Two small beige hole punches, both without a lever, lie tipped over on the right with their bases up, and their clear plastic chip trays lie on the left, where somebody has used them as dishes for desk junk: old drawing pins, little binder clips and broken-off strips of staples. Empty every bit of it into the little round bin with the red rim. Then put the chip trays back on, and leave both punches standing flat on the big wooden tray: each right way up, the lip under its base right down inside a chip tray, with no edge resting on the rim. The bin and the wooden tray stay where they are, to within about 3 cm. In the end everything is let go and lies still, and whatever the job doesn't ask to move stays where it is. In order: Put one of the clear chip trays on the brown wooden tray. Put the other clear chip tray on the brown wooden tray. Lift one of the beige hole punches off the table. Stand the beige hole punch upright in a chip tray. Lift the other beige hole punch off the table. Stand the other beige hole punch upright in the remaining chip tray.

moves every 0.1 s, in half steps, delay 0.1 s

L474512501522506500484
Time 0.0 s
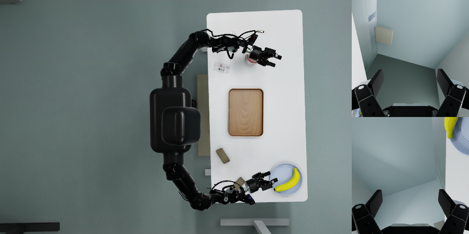C588 R628946176591507540517404478089e517906146 L632940331592500461512405528089e515910357

L446522501542510499484
L418534512562514499489
L402542514574518497500
L394548516576518498500
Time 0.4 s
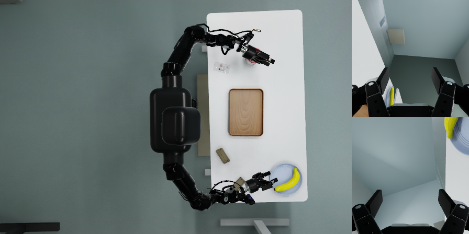C588 R628946176591507540517404478089e517906146 L620946330588513455511401494074e509904364

L394550514576516500500
L394554512574514501500
L394556512572514501500e448450523
L394560510568516503500
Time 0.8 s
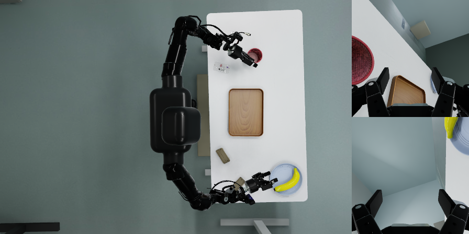C588 R628946176591507540517404478089e517906146 L600955333583537459506419441074e499892372

L396562510564516505500
L398566508562518505500
L402566506558520505500
L404570504556522507500
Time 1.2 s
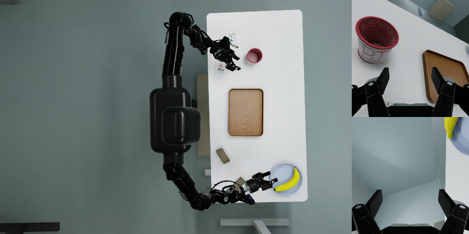C588 R628946176591507540517404478089e517906146 L579968335578555470498455411074e493886374

L406570504554524507500
L408572502550528505500
L408574500550528505500
L444546497528516505500
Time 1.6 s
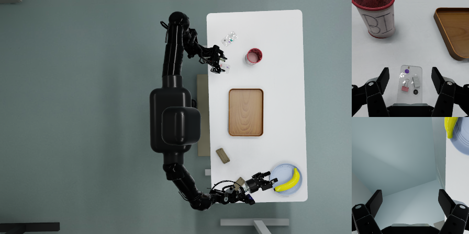C588 R628946176591507540517404478089e517906146 L559983337571569483478499402074e492886374

L480516492504504504500
L500500498
hold
hold
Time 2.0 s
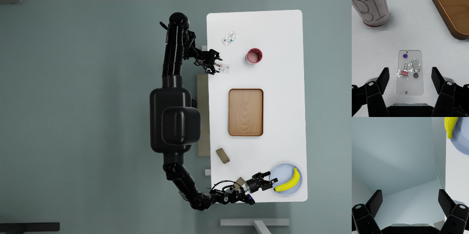C588 R628946176591507540517404478089e517906146 L556985335569570483476500403074e492889374

hold
L508512498
L514526496
L516534494
L518536492
L512530494502502500500
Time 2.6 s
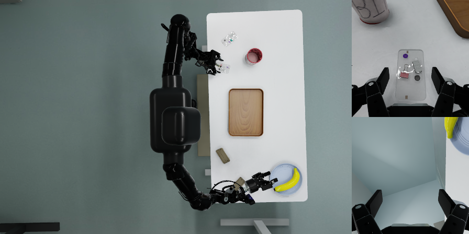C588 R628946176591507540517404478089e517906146 L558990335569570484476501403074e493893373

L506522496
L502512498500500500495
L500504498500500500495
L500500498500500500494
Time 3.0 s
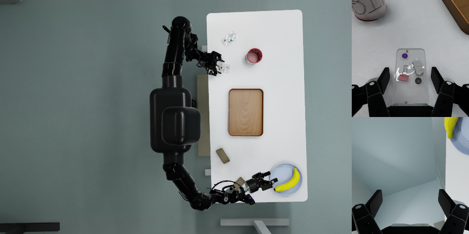C588 R628946176591507540517404478089e517906146 L560994335569570484476501403071e494896372

L498502500500500500494
L498502500500500500494
L498500498500500500494
L500500500500502500494
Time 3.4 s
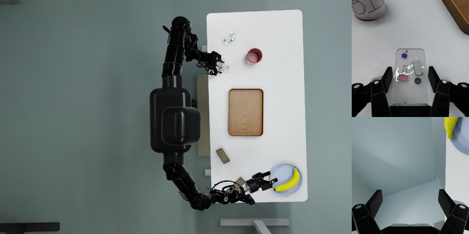C588 R628946176591507540517404478089e517906146 L560994335569570484476501403063e494897372

L500500500500502500494
L500500502500500500494
L500500502500500500494
L500500502500500500494
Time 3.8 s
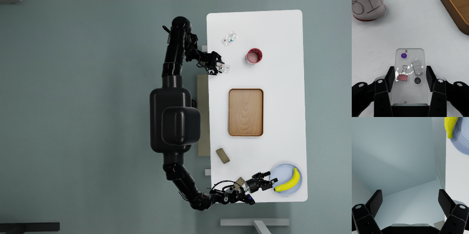C588 R628946176591507540517404478089e517906146 L560994334569570483475501403056e494897372

L500500502500500500494
L500500502500500500495
L500500500500500500495
L500500500500500500507
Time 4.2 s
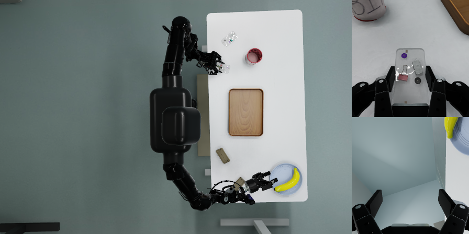C588 R628946176591507540517404478089e517906146 L560994334569570483475501403055e494897372

hold
hold
hold
L500482500500498500490
L502462500
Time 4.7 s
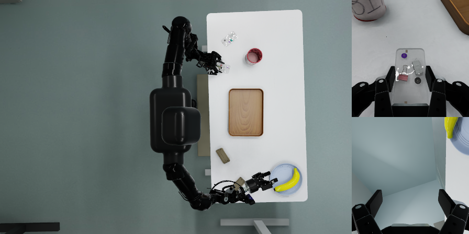C588 R628946176591507540517404478089e517906146 L559993335569571484476501403055e494895372

L526432505490470506490
L550410515482444510490
L572396511474430509490
L580400514470424509490
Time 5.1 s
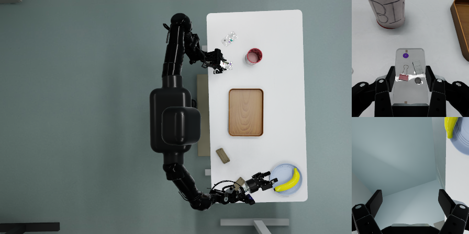C588 R628946176591507540517404478089e517906146 L565981338567575497505492400054e495889373

L572422507476442504490
L558442499482462500490
L560450501480464500490
L576440506478460498490
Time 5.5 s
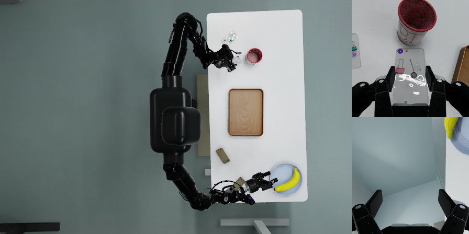C588 R628946176591507540517404478089e517906146 L574970341559580511546478414054e503884372

L592438508470446499490
L604438506464436501490
L610448500460430503490
L606460494458426505490
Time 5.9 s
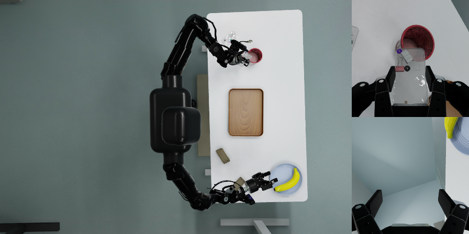C588 R628946176591507540517404478089e517906146 L588962344549586515578464448054e515877366

L586480486458422509490
L570492481462422513490
L550502479460426513490
L542500483460430511490
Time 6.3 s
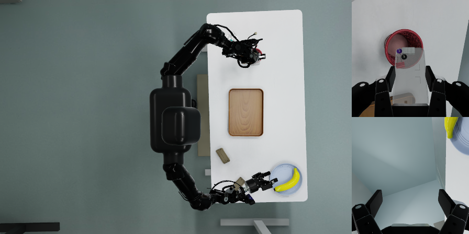C588 R628946176591507540517404478089e517906146 L602960341531595510593468519054e529874355

L522504502454446505490
L516498516450460495490
L499506530446466491490
L493510538448468489490
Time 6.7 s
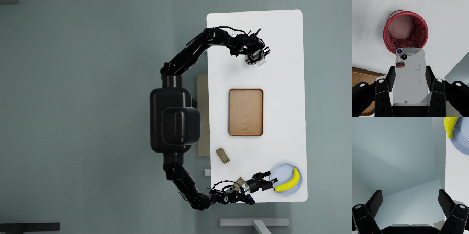C588 R628946176591507540517404478089e517906146 L605961339530595488583481553054e531875353

L487512536452472485490e451520545
L485514536456476483490e451518541
L481512532460480477490
L479512528463480471490
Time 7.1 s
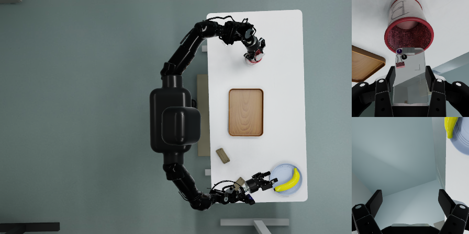C588 R628946176591507540517404478089e517906146 L605961343546580462570493571054e521880362

L472516525467482471490
L472516521471484469490
L474518517473486469490
L472520513475486470490
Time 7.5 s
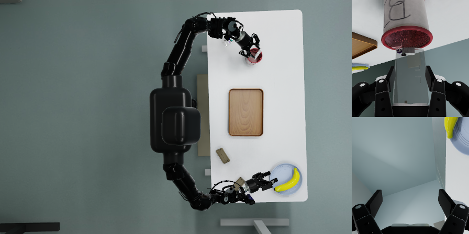C588 R628946176591507540517404478089e517906146 L603962346568555452560495580054e511886368

L476520510477486472490
L478520506477488472490
L484518500488494486490
L490518496
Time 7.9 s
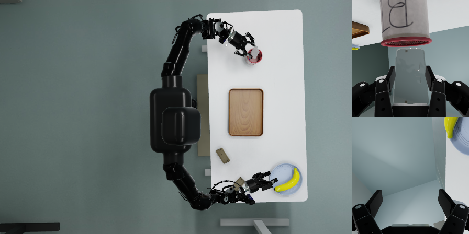C588 R628946176591507540517404478089e517906146 L600963348582532452552496586054e506895369

L500502496
hold
hold
hold
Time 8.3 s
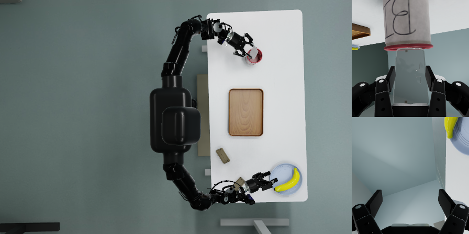C588 R628946176591507540517404478089e517906146 L599965348582532453551496586054e506895369

L502476490510506498490
L504452480522510496490
L509446464550524489490
L513456448572538485490
L517464432576546478490
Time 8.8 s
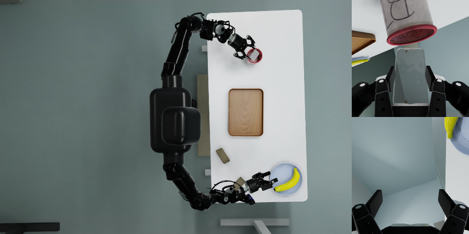C588 R628946176591507540517404478089e517906146 L599960343577542452562473574054e506887370

L517472426576548474490
L512490418573552473490
L510496412569556471490
L506512406567560469490
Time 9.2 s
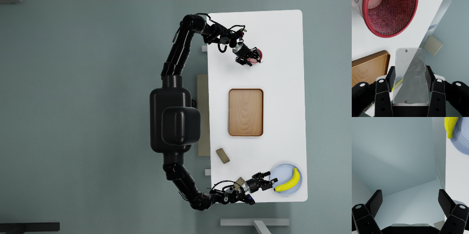C588 R628946176591507540517404478089e517906146 L601958328567558454570430513054e511880369

L504520404565562467490
L500532404563562465490
L500536402561564465490
L496542402559566465490
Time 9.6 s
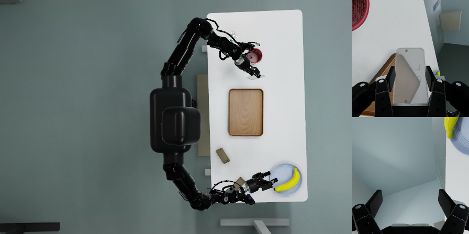C588 R628946176591507540517404478089e517906146 L603964312562565455542425450054e520881363

L496544404559568463490
L492548412557568461490e551524451
L492550414555570463490e549524447
L490554424555570463490
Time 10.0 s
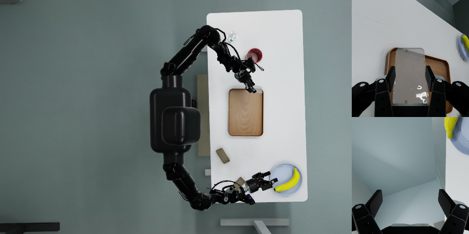C588 R628946176591507540517404478089e517906146 L603971297559567454496446416054e529884355

L491552426553570461490
L493552432551572461490
L491556434549572463490
L495556458530544477490
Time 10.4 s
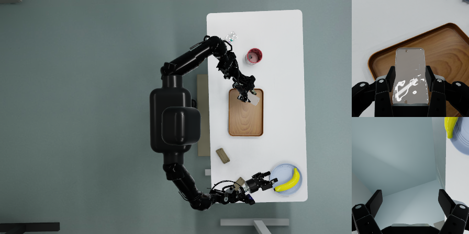C588 R628946176591507540517404478089e517906146 L602981284554569452442489419054e538888343

L498554476512518492490
L496546496
L494532496
L496516500
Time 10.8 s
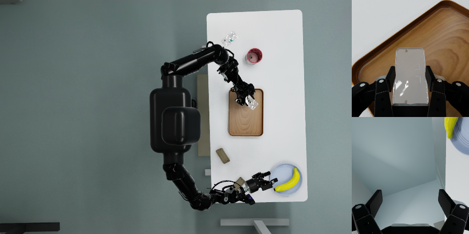C588 R628946176591507540517404478089e517906146 L602990279552570451431501428054e541894336

L496506500
hold
hold
hold
L500502500500500500519
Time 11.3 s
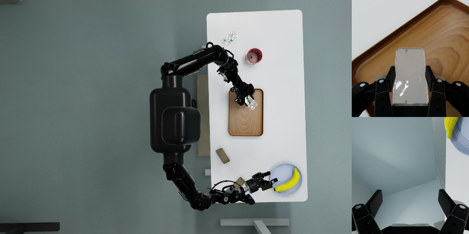C588 R628946176591507540517404478089e517906146 L602991279552570451431501428054e541895335

L500502500500500500519
L500502500500500500515
hold
hold
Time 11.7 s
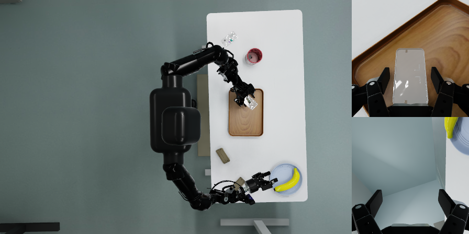C588 R628946176591507540517404478089e517906146 L602991279552570451431501428072e541895335

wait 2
L494476506
L486454512
L483442550494482502500
L478446582490464504500
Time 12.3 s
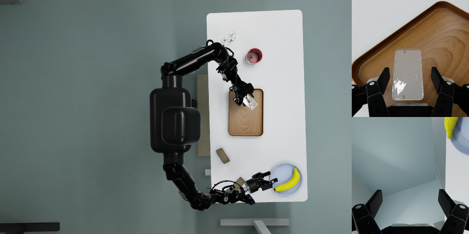C588 R628946176591507540517404478089e517906146 L600986281552570451432500427072e540891339

L472468613488448508500
L470484625486442508500
L465500633488442508500
L463506633492444510500
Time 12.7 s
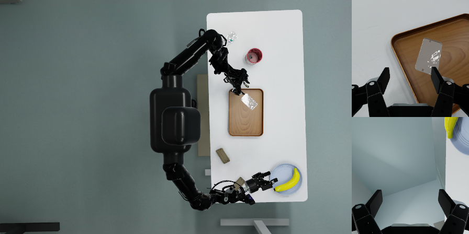C588 R628946176591507540517404478089e517906146 L594981303564569465461490408072e532885352

L463510631494444510500
L465510629496446506500
L461514627498448506500
L459516627500448506500e445508537
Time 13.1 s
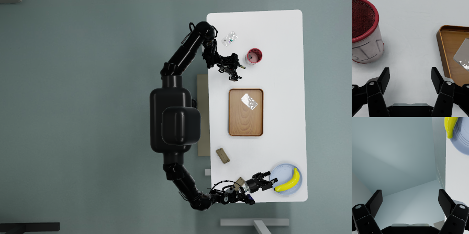C588 R628946176591507540517404478089e517906146 L586983329569572488499485401072e522884362

L459514627502448504500e445510533
L453516629502448504500
L451512629504448504500
L455506627506450502500
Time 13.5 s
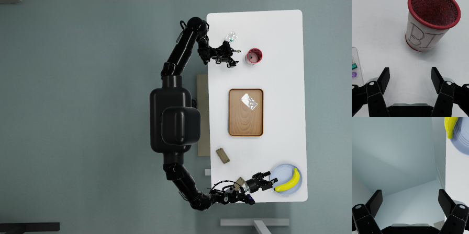C588 R628946176591507540517404478089e517906146 L577985354567573514535486407072e513885367

L456502625508450500500
L454500625510450498500e466510515
L471500575506472498500e474510511
L483504528502492502500
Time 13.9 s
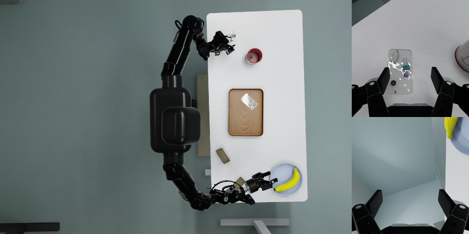C588 R628946176591507540517404478089e517906146 L569985377559571538563490423072e508886370

L494502502
hold
hold
L506512506506498502500
L510526512510498506500
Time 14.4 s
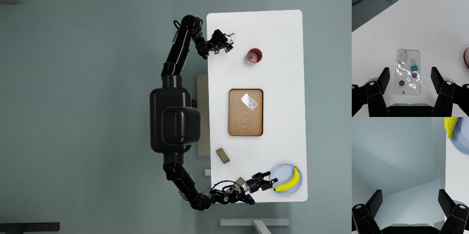C588 R628946176591507540517404478089e517906146 L567986379557571540564491424072e507887370

L516534508510502508500
L516536506510502508500
L510530502508500504500
L504526496
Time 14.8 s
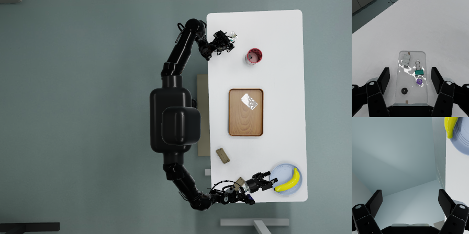C588 R628946176591507540517404478089e517906146 L570992382554570546565500424072e512892367

L500516496500502502495
L498506498500500502495
L500500500500500500494
L500500500500500500494
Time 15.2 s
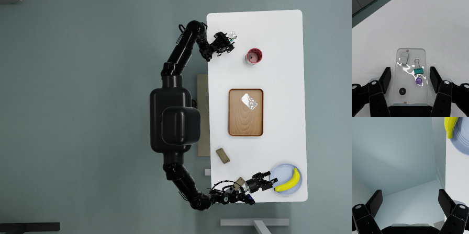C588 R628946176591507540517404478089e517906146 L570994382554570546565501424067e513894366

L500500500500500500494
L500500500500500500494
L500500500500500500494
L500500500500500500494
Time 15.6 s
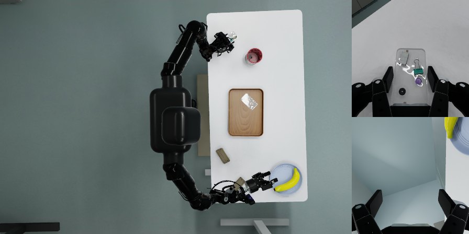C588 R628946176591507540517404478089e517906146 L570994382554570546565501424060e513894366

L500502500500500500494
L500502500500500500494
L500502498500500502494
L498502498498500502495
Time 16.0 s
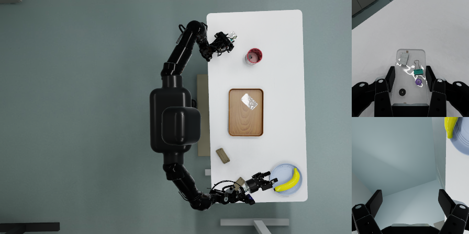C588 R628946176591507540517404478089e517906146 L570994382554570547565501424055e513894366

L498502498498500500495e492504502
L498502498500500500507
L496502500
hold
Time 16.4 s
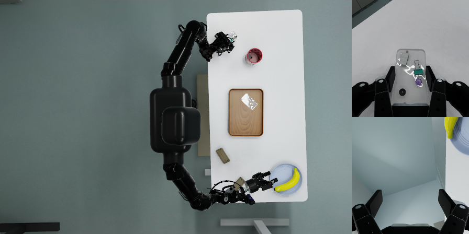C588 R628946176591507540517404478089e517906146 L571994382554570546565501424055e512894366

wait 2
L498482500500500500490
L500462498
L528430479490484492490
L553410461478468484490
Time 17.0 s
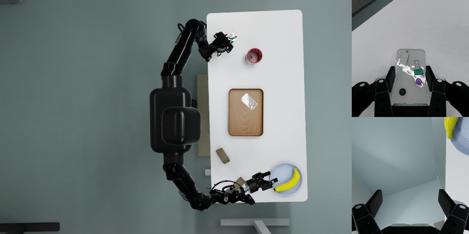C588 R628946176591507540517404478089e517906146 L569990380551572547567500425055e512891367

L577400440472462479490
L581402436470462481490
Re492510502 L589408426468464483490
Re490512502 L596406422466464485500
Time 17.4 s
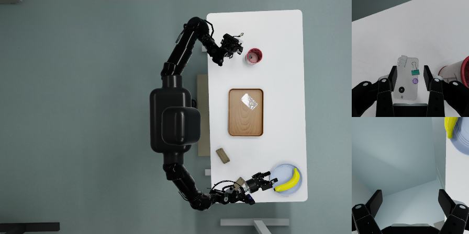C588 R628945176591507540517404478089e517906146 L579975369545578545584481449047e516883366

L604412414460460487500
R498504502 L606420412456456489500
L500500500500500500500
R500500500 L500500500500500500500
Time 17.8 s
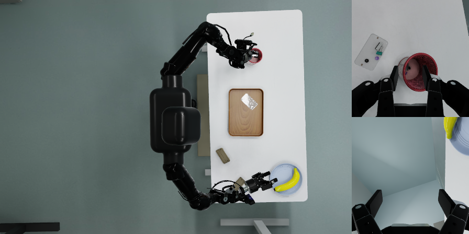C588 R628946176592507540517404478089e516907146 L593963354539585535592467478044e527874358

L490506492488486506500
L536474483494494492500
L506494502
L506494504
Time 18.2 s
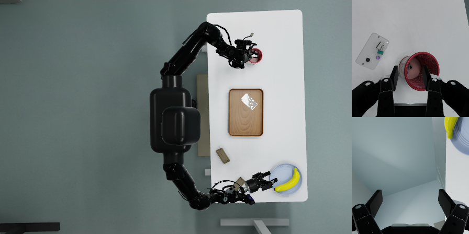C588 R628946176592507540517404478089e516907147 L591965354536587534593469481044e527874357

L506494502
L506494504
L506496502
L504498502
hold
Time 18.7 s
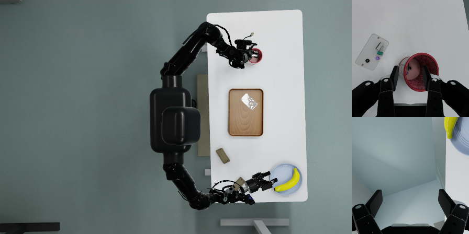C588 R628946176592507540517404478089e516907147 L592964354536587534593469481044e527874357

hold
hold
L476510516504508506528
L453524533510518512528
L433552549516532520519
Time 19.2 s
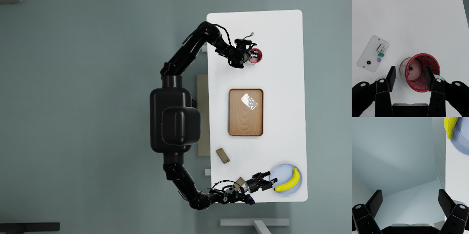C588 R628946176592507540517404478089e516907147 L590965356536587535593471476061e526873358

L427572555520540524500e490492506
L435594547523546526500e516508488
L457602533525552526500
L480566512514532516500
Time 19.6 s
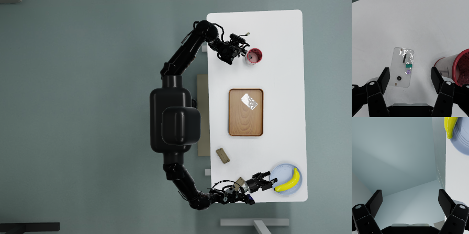C588 R628946176592507540517404478089e516907147 L579979366534586537584491446072e525873359

L484528502504508508500
L498504498
hold
hold
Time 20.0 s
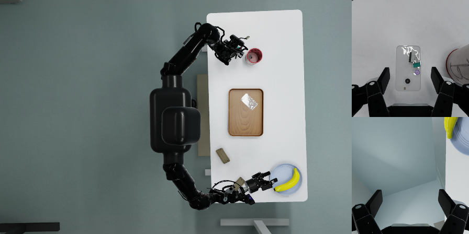C588 R628946176592507540517404478089e516907147 L577985367533587538579497439072e528878357

hold
L500516506510500496500
L504530510518500492500
L500542506522502492500
L500546506522504490500
L498540500514504496500
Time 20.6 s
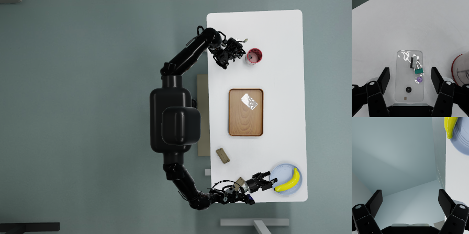C588 R628946176592507540517404478089e516907147 L578990370538578549579499439072e532884353

L494532498e515526474
L498514500502500500495e512508482
L504502498502500498495
L504500496500500500494
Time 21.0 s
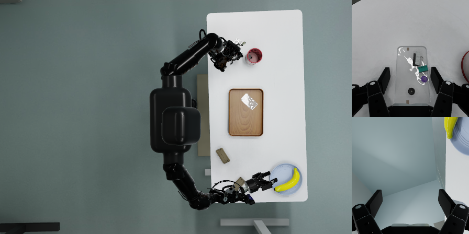C588 R628946176592507540517404478089e516907147 L578995370540576552579501438070e534890349

L502500500500500500494
L500500500500500500494
L498500500500500500494
L498500500500500500494
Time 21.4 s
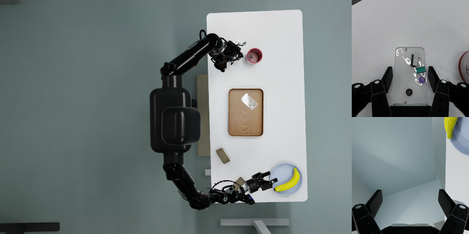C588 R628946176592507540517404478089e516907147 L578994370540575552579501438062e534890348

L498500500500500500494
L498502498500500500494
L500502498498500502494
L500502498498502502494
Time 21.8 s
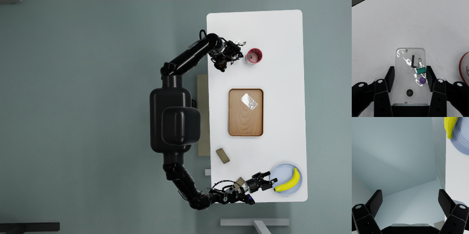C588 R628946176592507540517404478089e516907147 L578994370540575552579501438056e534890348

L498502498500502500494
L498502498500500500495
L498502498500500500495
L498502498500500502507
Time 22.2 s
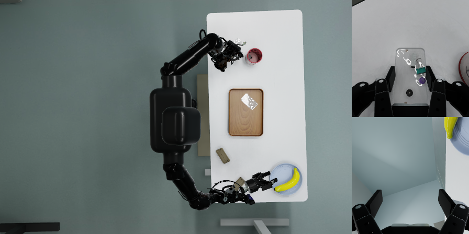C588 R628946176592507540517404478089e516907147 L578994370540575552579501438055e534889349

L498502498
hold
L498502498
L498502498
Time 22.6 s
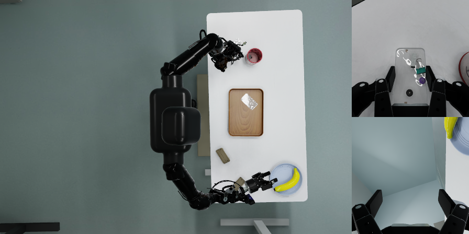C588 R628946176592507540517404478089e516907147 L578994370540575552579501438055e534889349

L498502498
L498502498
L498502498
L498502498
L498502498
L498502498
L498502498
L498502498
L498484498498500500490
L498466498
L508426498490484496490
L520396496482468494490
L542382479472454491490e488402508
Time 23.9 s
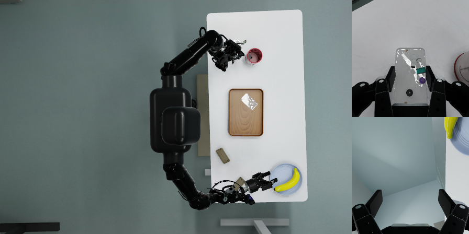C588 R628946176592507540517404478089e516907147 L577986368535579550583499444054e533881351

L557382467466448487490e490412498
L579392446462448483490
L587406438460446481490
L589434428454444483490
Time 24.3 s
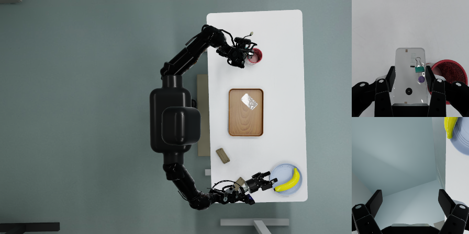C588 R628946176592507540517404478089e516908147 L586967359523589539597484481054e532867350

Re492510502 L590454422450442483490e531486449
Re492512502 L587476430450440485490
L579490440450440487490
L547504473448448489490
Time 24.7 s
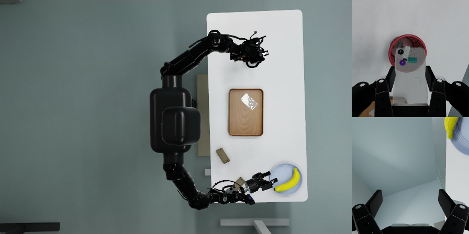C588 R627946177591508540518404478089e515908147 L603960340521597508590478538054e536867345

L524506504452456489490
R478512506492494510485 L505508530452458487490
R452528513484490520485 L497506536454462485490
R422542514475484531489 L487508540456466483490e449514565
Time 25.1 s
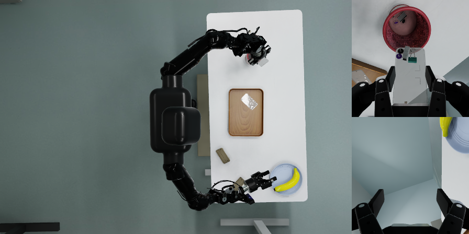C588 R625948178590513542522404481080e513907145 L607961339530594483576487564054e534872349

R404552516469480537500 L485508538458468481490e445516559
R398552516467482539500 L481510536462472479490
R398548516467482537500 L479510532463474475490
R396542518467484537500 L473512531467476471490
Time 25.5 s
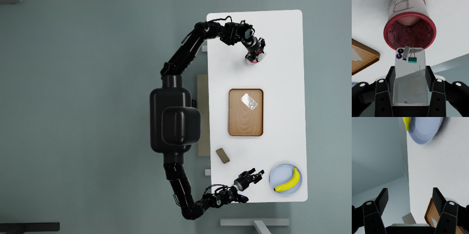C588 R606960183576544547548412505073e506896137 L606962342550578463561498579054e524876361

R396540518465484537500 L473512529473478469490
R396532522465484535500 L470514523477480468490
R398530520465486533500 L472516519479480468490
R396528520467488531500 L472518515481482470490
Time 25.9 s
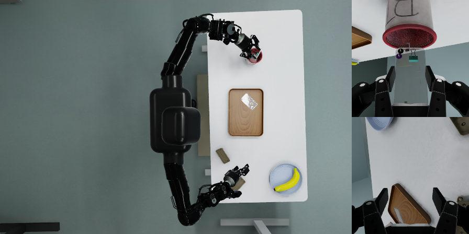C588 R580972187553577537569436533073e502886133 L604962345576551459547500588054e513883368

R396526522469488529500 L474518511483482470490
R396526524469488529500 L476520506485482470490
R396526524469488531500 L476522502485484472490
R440512521484490516500 L484520502492492486490
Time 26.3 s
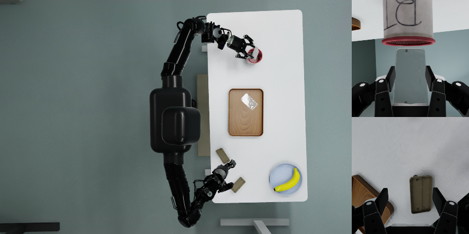C588 R560979189534592522577460549073e503884133 L601963347589529464538500593054e510890368

R486498514498494502500 L492516500
R506496502
R506496500
R506496500
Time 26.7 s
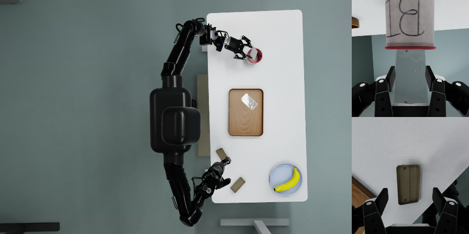C588 R554980192528594519578466553073e505885134 L599965347590525465536501593054e509894368

R504496500
hold
hold
hold
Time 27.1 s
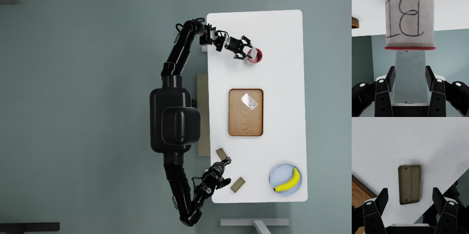C588 R555979192529594519577465553073e505887134 L600965347590525465536501593054e509892368

hold
R508522504 L500476492510504500490
R514542508500502502500 L500452484518508500490
R518562516 L503444464542522495490
R522570520e545540527 L507454448564532495490
R514556520e540526523 L511462428574538491490
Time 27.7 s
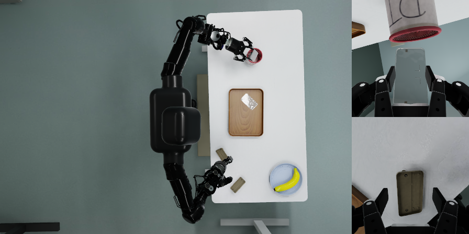C588 R558988192529594518578466552073e508891136 L599960341586534462546480587054e509884369

R514532514500500498500 L512466420576544486490
R510514508500502498464 L508484410576548482490e516476492
R502506504500500500464 L508494408574550481490e526488487
R500502502500500500475e516488504 L500514400572554479490
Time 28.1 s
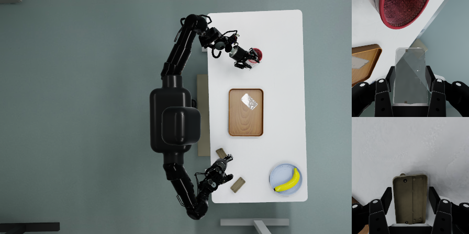C588 R560994194529594518578466552057e513894139 L600957327577549460564436544054e513876368

R498502502500500500487e518486506 L498524396570558477490
R498502500500500500487 L494536392568560477490
R498502500500500502487 L492540390566562475490
L488546390565564473490
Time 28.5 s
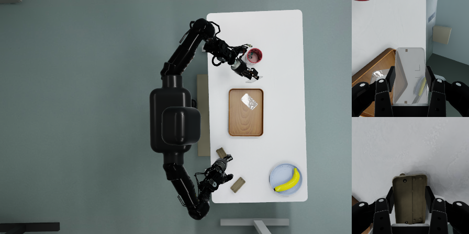C588 R561994195530594519578465552051e515893140 L600963310570558458555419479054e523876361

L484550390563566471490
L480552394561566471490
Re514488504 L478550398557566473490
Re514486506 L476546404555566473490
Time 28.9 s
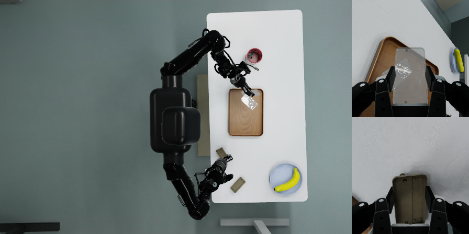C588 R561994195529594519578465552051e515892140 L599972291563564456517434427054e537878346

L476542408553566473490
L470538411553568473490e534502403
L470536413553572471490e526502401
L468538419551572471490
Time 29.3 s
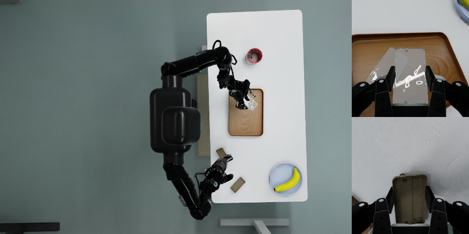C588 R561994195529594519578465552051e517891140 L595979274555570455466469411054e545879327

L466538421551572473490
L475544444532546483490
Re510490504 L487550472512518494490e498550490
Re512490504 L494546498e499552526
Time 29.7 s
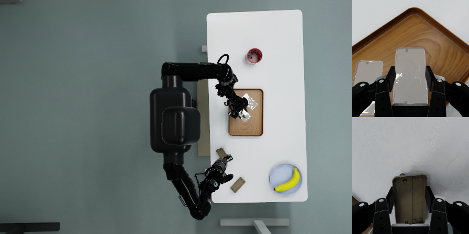C588 R561994195529594519578465552051e517890140 L590987259548575454430501429054e547881310

L496532508
L500516508
L500506502
L500502502
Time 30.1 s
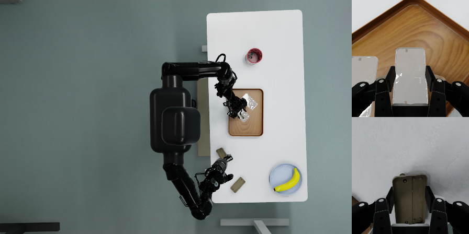C588 R561994195529594519578465552051e518889141 L590991260548575455431501428054e547886312

hold
hold
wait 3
R498476500 L498502500500500500514
R498452500 L500502500500500500514
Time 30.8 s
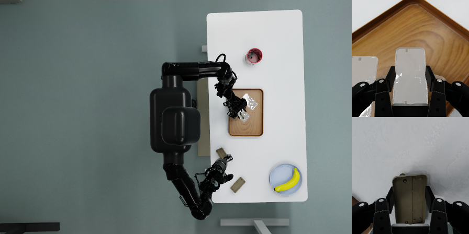C588 R560994195528594518578466552051e518889140 L590991260548575455431501428055e547886313

R517426528516492490490 L494478506500500500511
R531414553534484481490 L490454510e501464536
R535424573546478477490 L486430512484494512500e495452570
R540438583552476475490 L482420516469486527500
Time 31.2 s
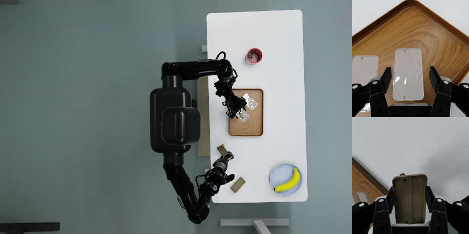C588 R563978206533585541569449551051e514884138 L586984260545575452431494428067e546882319

R536452591554476477490 L484426520457480539500
R534458595554476479490 L486436514449478547500
R530458603554476479490 L484444518447478551500
R530454605556476477490 L480446522449478553500
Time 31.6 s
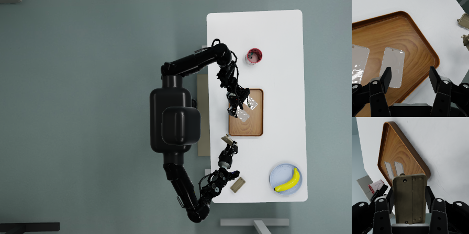C588 R569969223535561571552424539051e515888139 L582973262530569434446455429067e543877334

R526450607556476477490 L476448522449478555500
R526450607556476479490 L476450518451480555500
R515470568534486487490 L474454515451484557500
R505490526512496498490 L472456511453486557500e467552545
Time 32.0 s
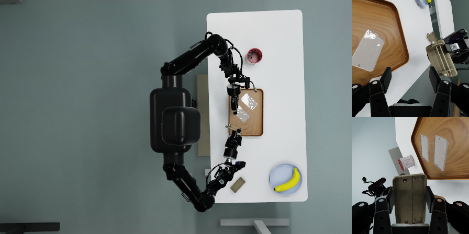C588 R573958243527524593534407514051e522901147 L574962264513546412487413452067e537883346

R500496502 L472462501453488557500e467562537
R502494502 L472468495453488559500
R504494502 L481486462467492545500
R504494502 L491500430479496526500
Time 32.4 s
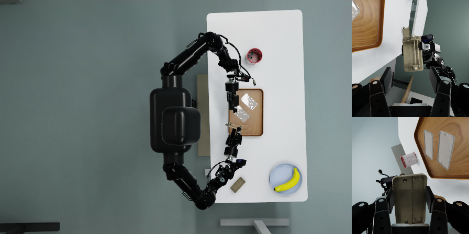C588 R573958243527524593534407513051e523903149 L569955262507524403521405478067e533892350

R502496502 L491502446490502512500e500542482
Re492506498 L492502478496502504500e492526500
L500504502
L502504502
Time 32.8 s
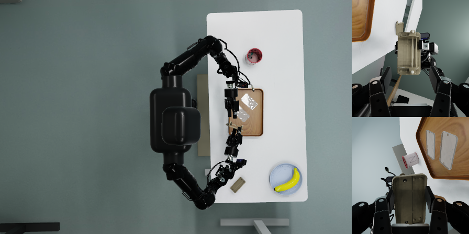C588 R574958244527523594534407512051e522904149 L567955254505517402529405485067e533898347

hold
hold
hold
hold
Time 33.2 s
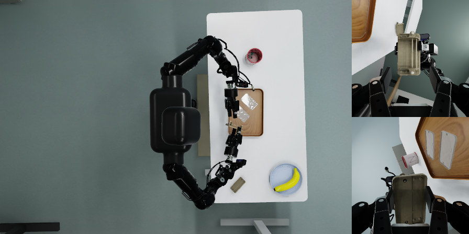C588 R574958244527523594534407513051e522904149 L568955254506517402529405485067e533898347

hold
hold
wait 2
L502504482
L503510464
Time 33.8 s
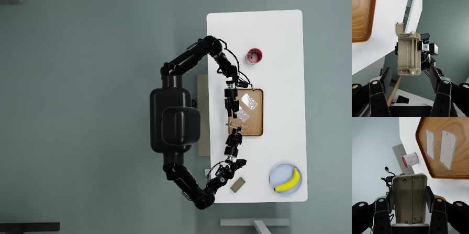C588 R574958244527523594534407513051e522904149 L568956253506517402529405485067e533899347

L503512448502502500500
L505512440e499538474
L503506452e492540484
L497506470
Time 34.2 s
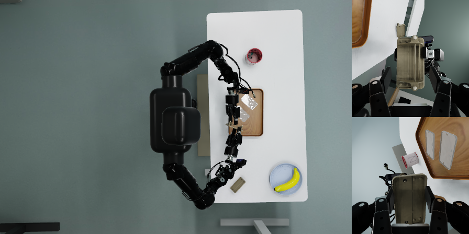C588 R574958244527523594534407513051e522904149 L569958244506519402528405484067e534903342

L498506486500500500469
L500498494500500500469
L502498500500500500479
L502500500500500500485
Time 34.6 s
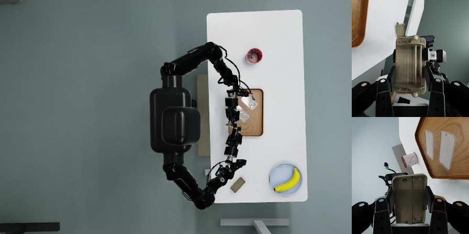C588 R573958244527523593534407513051e522904149 L569959241505518402529406484051e534906341

L500500500500500500485
L500498500500500500485
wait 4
R500498500500500500518
R500498500500500500518
R500500500500500500514
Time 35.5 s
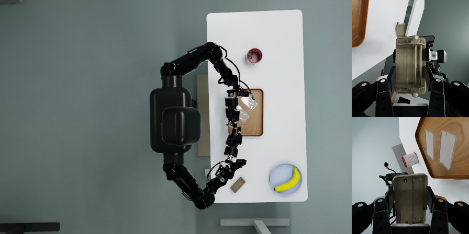C588 R573958244527522594534407512065e522904149 L569959241505519402529406484051e534906341

R502502498
hold
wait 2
R494496476
R485490452
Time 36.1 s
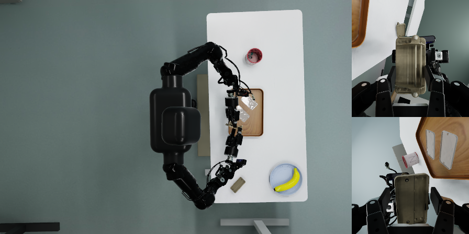C588 R573957243527522594534407512067e521903148 L569959241505519402529406484051e533905342

R483488428498504500500 L507500530508504488490
R478488420496506504500 L511500560516506478490e485480538
R486506400488524522500 L532506581531512459490e489462544
R496524386479542540500e439436451 L544514587543518445490
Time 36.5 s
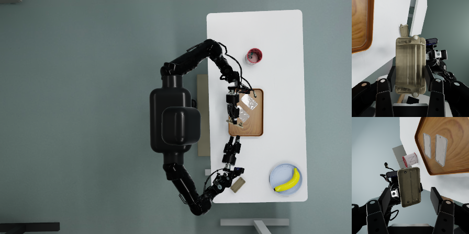C588 R571955228532526591541409512067e514895141 L571960251503529404512405471051e533901345

R496536382475550549500 L554518579547520443490
R498532388477552546500 L557516567545520447490
R498534392479554544500 L555522557545522453490
R502534394481556544500 L555524553545522457490
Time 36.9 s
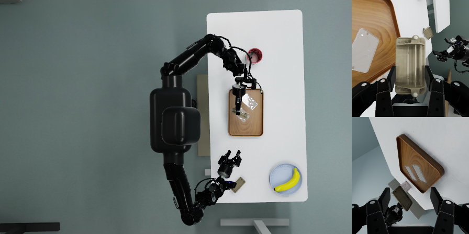C588 R572962208548551572569428505067e505885134 L580963264504554416476419446051e534893348

R502534396481560542500 L551528545545522461490
R502530398481560538500 L547530539545522465490e518480478
R500528402481560536500 L543532537545522469490e517484474
R502526400481562534500 L541534535545520473490
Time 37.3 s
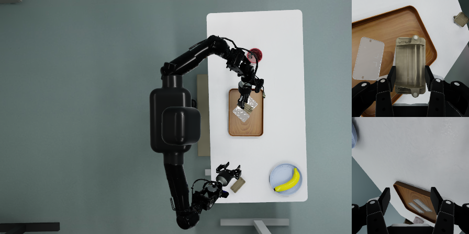C588 R574971186553575540585451479067e501878133 L590969274510577437448450430051e537887344

R500524402481562532500 L535538533548518475490
R498522402479560530500 L531540529548518479490
R500518404477560526500 L520554520536514485490
R500518402476560524500 L516570512524510490490
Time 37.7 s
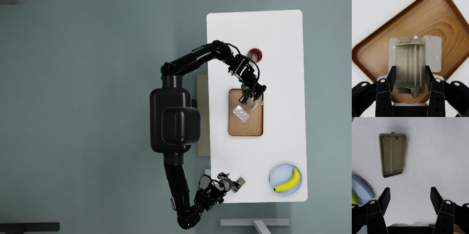C588 R574977163543590504577466447067e503878133 L596977281517591463434483427051e541885338

R503510446486534514500 L504550506512506496490
R506502488496508504500 L498520500
R504498504
hold
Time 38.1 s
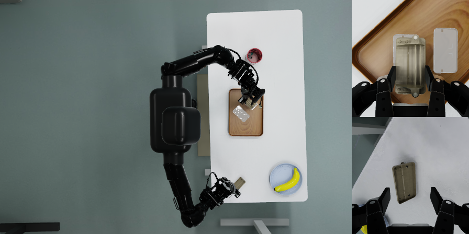C588 R574979152534593488568467434067e507880134 L597985282519593470431490428051e543888333

hold
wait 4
L502518498500498498490
L504536496
L498534498
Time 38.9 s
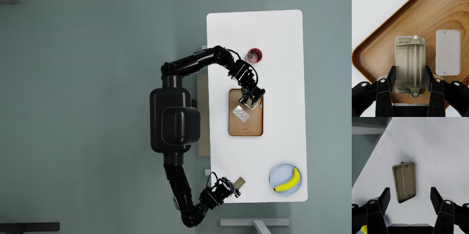C588 R574979152534593488568467434067e507879134 L599986282520593470431492428051e543889332

L496522498
Re510486504 L504510496
Re510482504 L510506496
R508494500 L514504496
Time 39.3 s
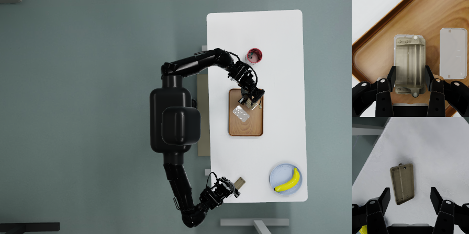C588 R574979153533594488568468434067e508879135 L599990282520593470432491428051e543892330

L514504496
R502524490490500500500 L510504498500498498490
R512542484482500500500 L506506500498498494490
R518560484476500502500e565534533 L502508500498498490490
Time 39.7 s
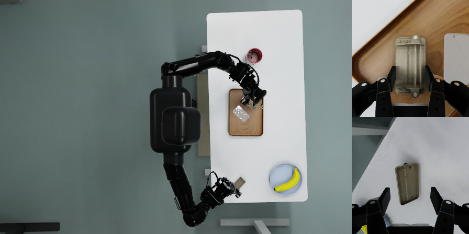C588 R576982150535592482567462437067e512881137 L602991281523592469432493427051e543894328

R522570482472500503500e575540545 L500508502500498490490
R526548491480498498500 L498508502504500488490
R518530500492498498500 L498510502506500486490
R506514494498500500468 L494508502504500492517
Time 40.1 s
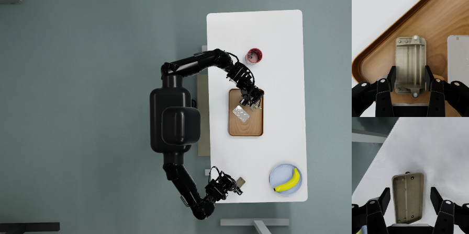C588 R579992147534589470567455442067e520887142 L603991281531591471432500427051e543894330

R502504494498500500468e514492508 L492506502500500500517
R502498498498498500478e512488506 L494506504500500502514
R502498500498498500486 L498502504
R500498498500500500486 L498502504
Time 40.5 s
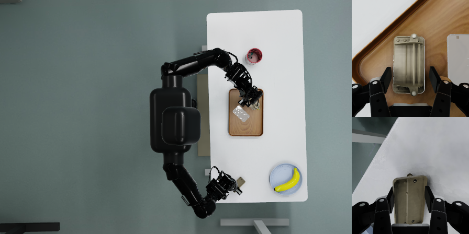C588 R580994147534589469567454442050e522887143 L603992281533590471432502427067e542895331

R500498498500500500486
hold
hold
hold
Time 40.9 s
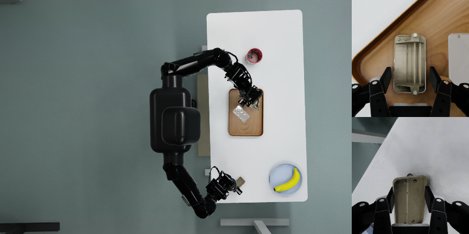C588 R580994147534589469567454442050e522887143 L603992281533590472432502427067e542895331

hold
hold
R502476500
R502452500
R507434530508482494490 L496468502
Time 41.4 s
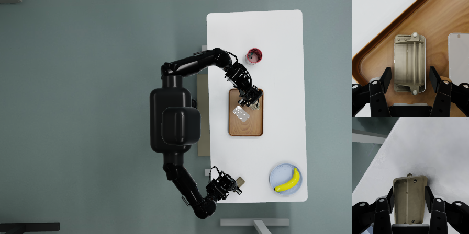C588 R579991147534589470568455442050e522885142 L603992281533590472432502427067e542894332

R509432562518464488490e474432481 L490436506498498502500
R506444588524450486490e472438483 L484414496474488515500
R510454598524442482490 L474412491455476527500
R508464610524438480490 L466424493447470533500
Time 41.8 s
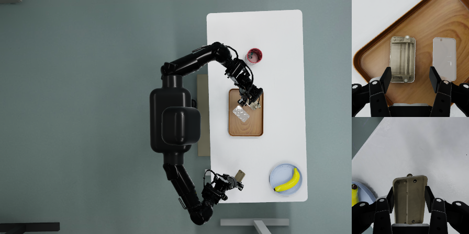C588 R581979163547588493579455458050e517875139 L598981280526589463436487424067e540889339

R500472612522438482490 L460434489445472535500
R498474618520438480490 L454446489447472539500
R498476618520440478490 L452448485447474543500
R496480620520440476490 L448452481447476545500
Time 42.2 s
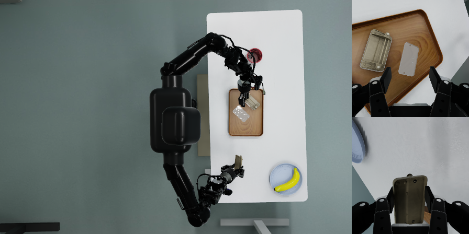C588 R580972188554579530584447488050e515873138 L588968277514574434461443428067e534888349

R494482620517440474490 L448456479449476545500
R490482622517440474490 L445462475449478545500
R490480624519442472490 L445464469449480547500
R490476622521444470490 L449468459449482549500
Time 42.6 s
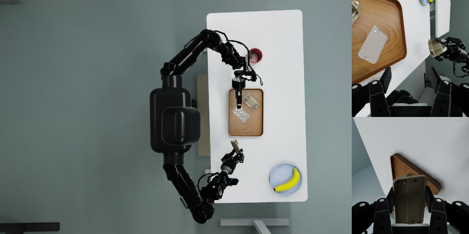C588 R578967214548562562571431515050e521877141 L577960271506547412496412452067e529893354

R488472624523442470490 L451470451447484551500
R486470622525444469490 L465486431463490537500
R486466622527444467490e543564551 L482502416478494522500
R491482574518468482490e523546532 L491500440488498508500e502538478
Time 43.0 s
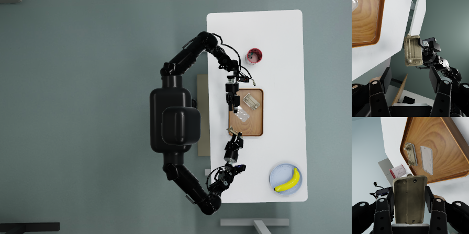C588 R574960238528540587544414526050e529885149 L569956259506521402527405481067e526901353

R499498526506492496490 L494500476e494522492
R498506502
hold
hold
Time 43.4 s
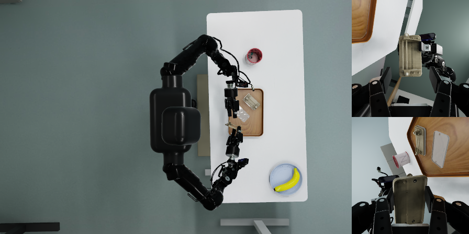C588 R573958244522534591537410525050e532890152 L568956254506517402529405485067e527906350

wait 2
L502502480
L503506462500502500500
L501508446
L503510440498502500500
L501506452
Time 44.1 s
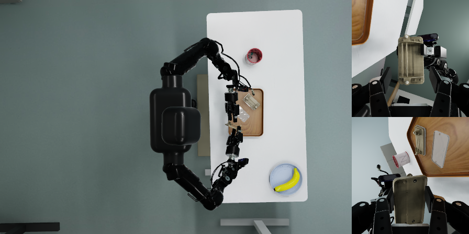C588 R573958244522534591537410525050e532890152 L568958245505517402529405485067e529908346

L501504466
L504500484500500500469
L502498494500500500469
L502498500500500500478
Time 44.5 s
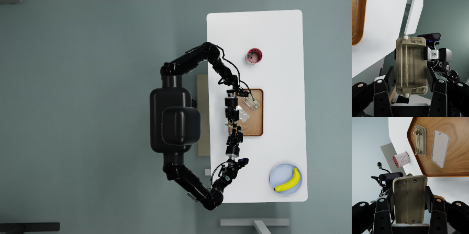C588 R573958244522534591537410525050e532890152 L568958241504517401529405485055e530910342

L502500500500500500485
L502500500500500498485
L502500500500500498485
hold
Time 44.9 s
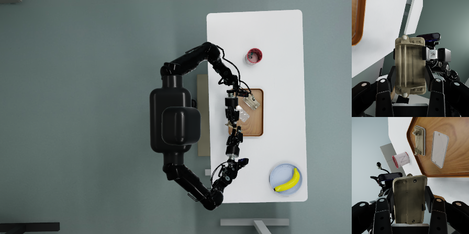C588 R573959244522535591537411525050e532890152 L568958241504516401529405485051e530910342

hold
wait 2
R500498500502500500518
R500498500502500500518
R500500500500500500514
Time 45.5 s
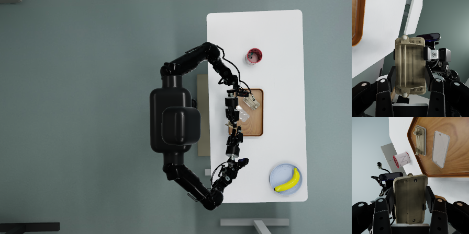C588 R573958244522533592537410524064e532890152 L568958241504517401528405485051e530910342

R500504498
R500504498
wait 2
R494492476
R489484454
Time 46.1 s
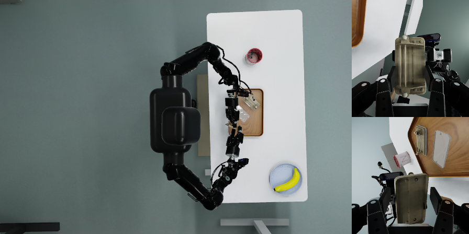C588 R573958244522534592537410524066e531890151 L568958241504517401528405485051e530910342

R489478434 L502500524508504490490
R491474428 L505502550516506480490
R492480406494508504500e445470453 L519508560527508461490
R496484388490512508500e439466451 L527514553539512449490
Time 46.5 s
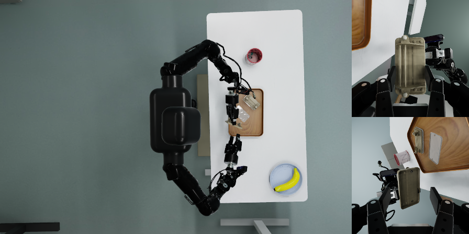C588 R570954231521534591538411525066e526885145 L569959247503524403517404476051e530906345

R498488376488514510500 L529514539541516451490
R498490378486512510500 L531512529539516455490e512460508
R502494424492508504500 L528516521539516459490
R505496472 L528514517539518463490
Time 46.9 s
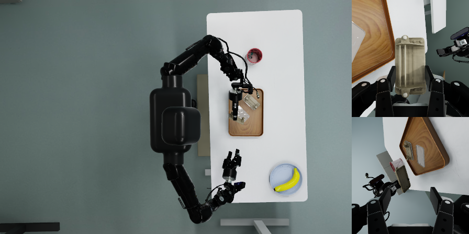C588 R569952210525543587546416528066e516879138 L574964255504551414483415450051e532897348

L526516515539518465490
L526516511539518465490
L522518508539520467490
L522518508539520469490
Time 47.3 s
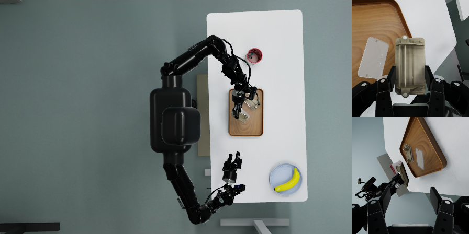C588 R569952208526543586546416528066e515878138 L580968259509572431457441432051e536891345

L520520508539518469490
L518522506541516471490
L516522506541514473490
L514522508542514475490
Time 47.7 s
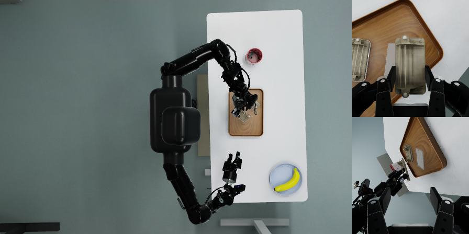C588 R569952208526543587546416528066e515878138 L584972262519587454440474424051e541887338

L510526510540514477490
L508528508540512477490
L504546504532508483490
L500562498520506490490
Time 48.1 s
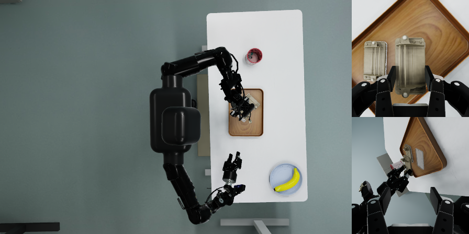C588 R569952208526543587546416528066e515878138 L587978265531592478433506426051e544886329

L500544500510502496490
L496516498
hold
hold
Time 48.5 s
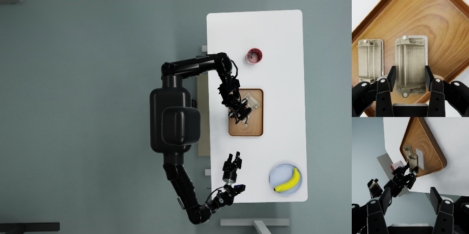C588 R569952208526543587546416528066e515878138 L587985265534593484431513428051e545890324

hold
L504518498500502500490
L504534496
L500534498
L496522498
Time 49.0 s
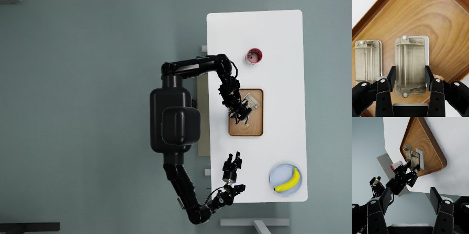C588 R569952208526543587546416528066e515878138 L587988264534593484431513429051e545892322

L500512492
L504506488
L504504484
L502502482
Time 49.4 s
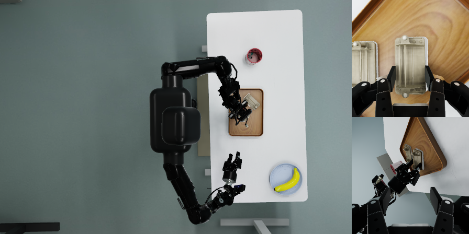C588 R569952208526543587546416528066e515878138 L588990263534593484431513429052e545894321

L500504484494502498490
L498504490492502496490
L498508498490500498490
L498508500488500500490
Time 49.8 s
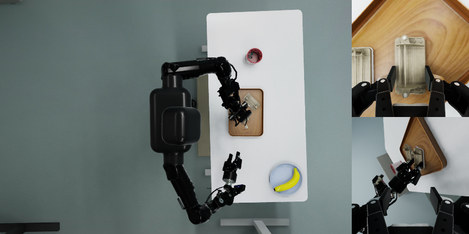C588 R569952208526543587546416528066e515878138 L588991260535591480430511429051e545895320

L498510502486500504490
L498510504486500506490
L498508506492498504517
L498506506498498502517
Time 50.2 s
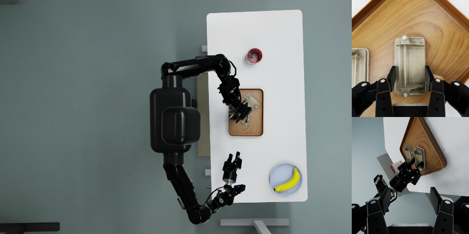C588 R569952208526543587546416528066e515878138 L588991259533590471430503429052e544896323

L498506504500500502514
L498504502
L500502502
L498502502
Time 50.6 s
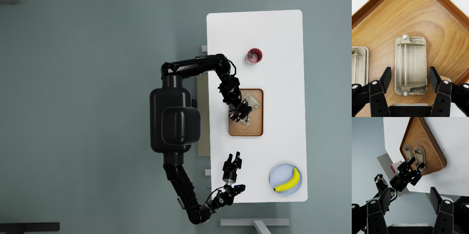C588 R569952208526543587546416528066e515878138 L588992260532590471430502428067e544895325

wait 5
L494468506
L490436512
L475416541498492504500
L457416569498486510500
L444432591502482512500
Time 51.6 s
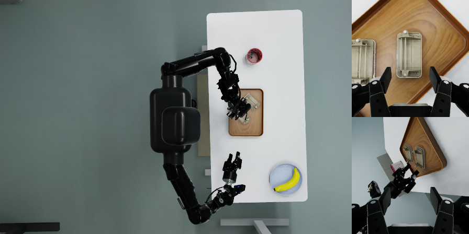C588 R569952208526543587546416528066e515878138 L582981265530591471432499426067e543888332

L444444599504478510500
L436454603502476508500
L436456601502472506500
L434456603504468506500e437432567
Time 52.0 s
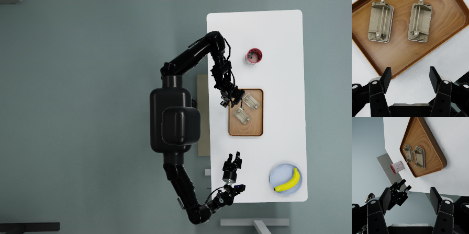C588 R569952208526543587546416528066e515878138 L567970287526594478447496416067e533877351

L434456601504468504500e431428559
L469468561502482498500
L494486520500492498500
L504496502
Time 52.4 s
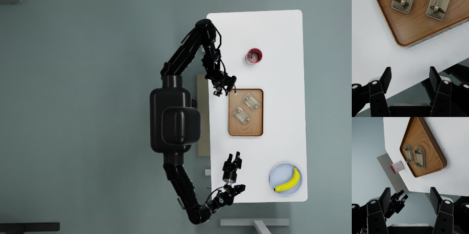C588 R569952208526543587546416528066e515878138 L558965300527595484459496409067e524869359

hold
hold
hold
hold
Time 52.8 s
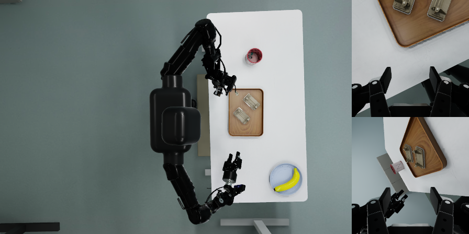C588 R569952208526543587546416528066e515878138 L558965300527595484459496409067e524869359

hold
hold
hold
hold
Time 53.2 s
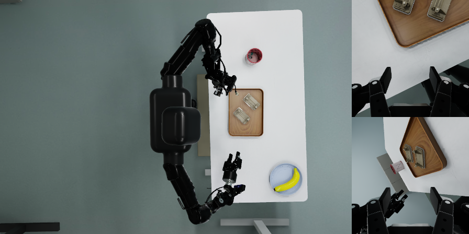C588 R569952208526543587546416528066e515878138 L558965300527595484459496409067e524869359

hold
hold
hold
hold
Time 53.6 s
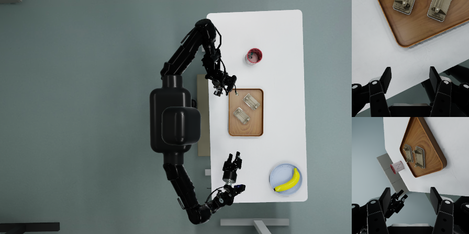C588 R569952208526543587546416528066e515878138 L558965300527595484459496409067e524869359

hold
hold
hold
hold
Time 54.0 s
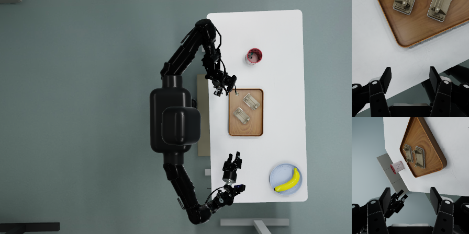C588 R569952208526543587546416528066e515878138 L558965300527595484459496409067e524869359

done
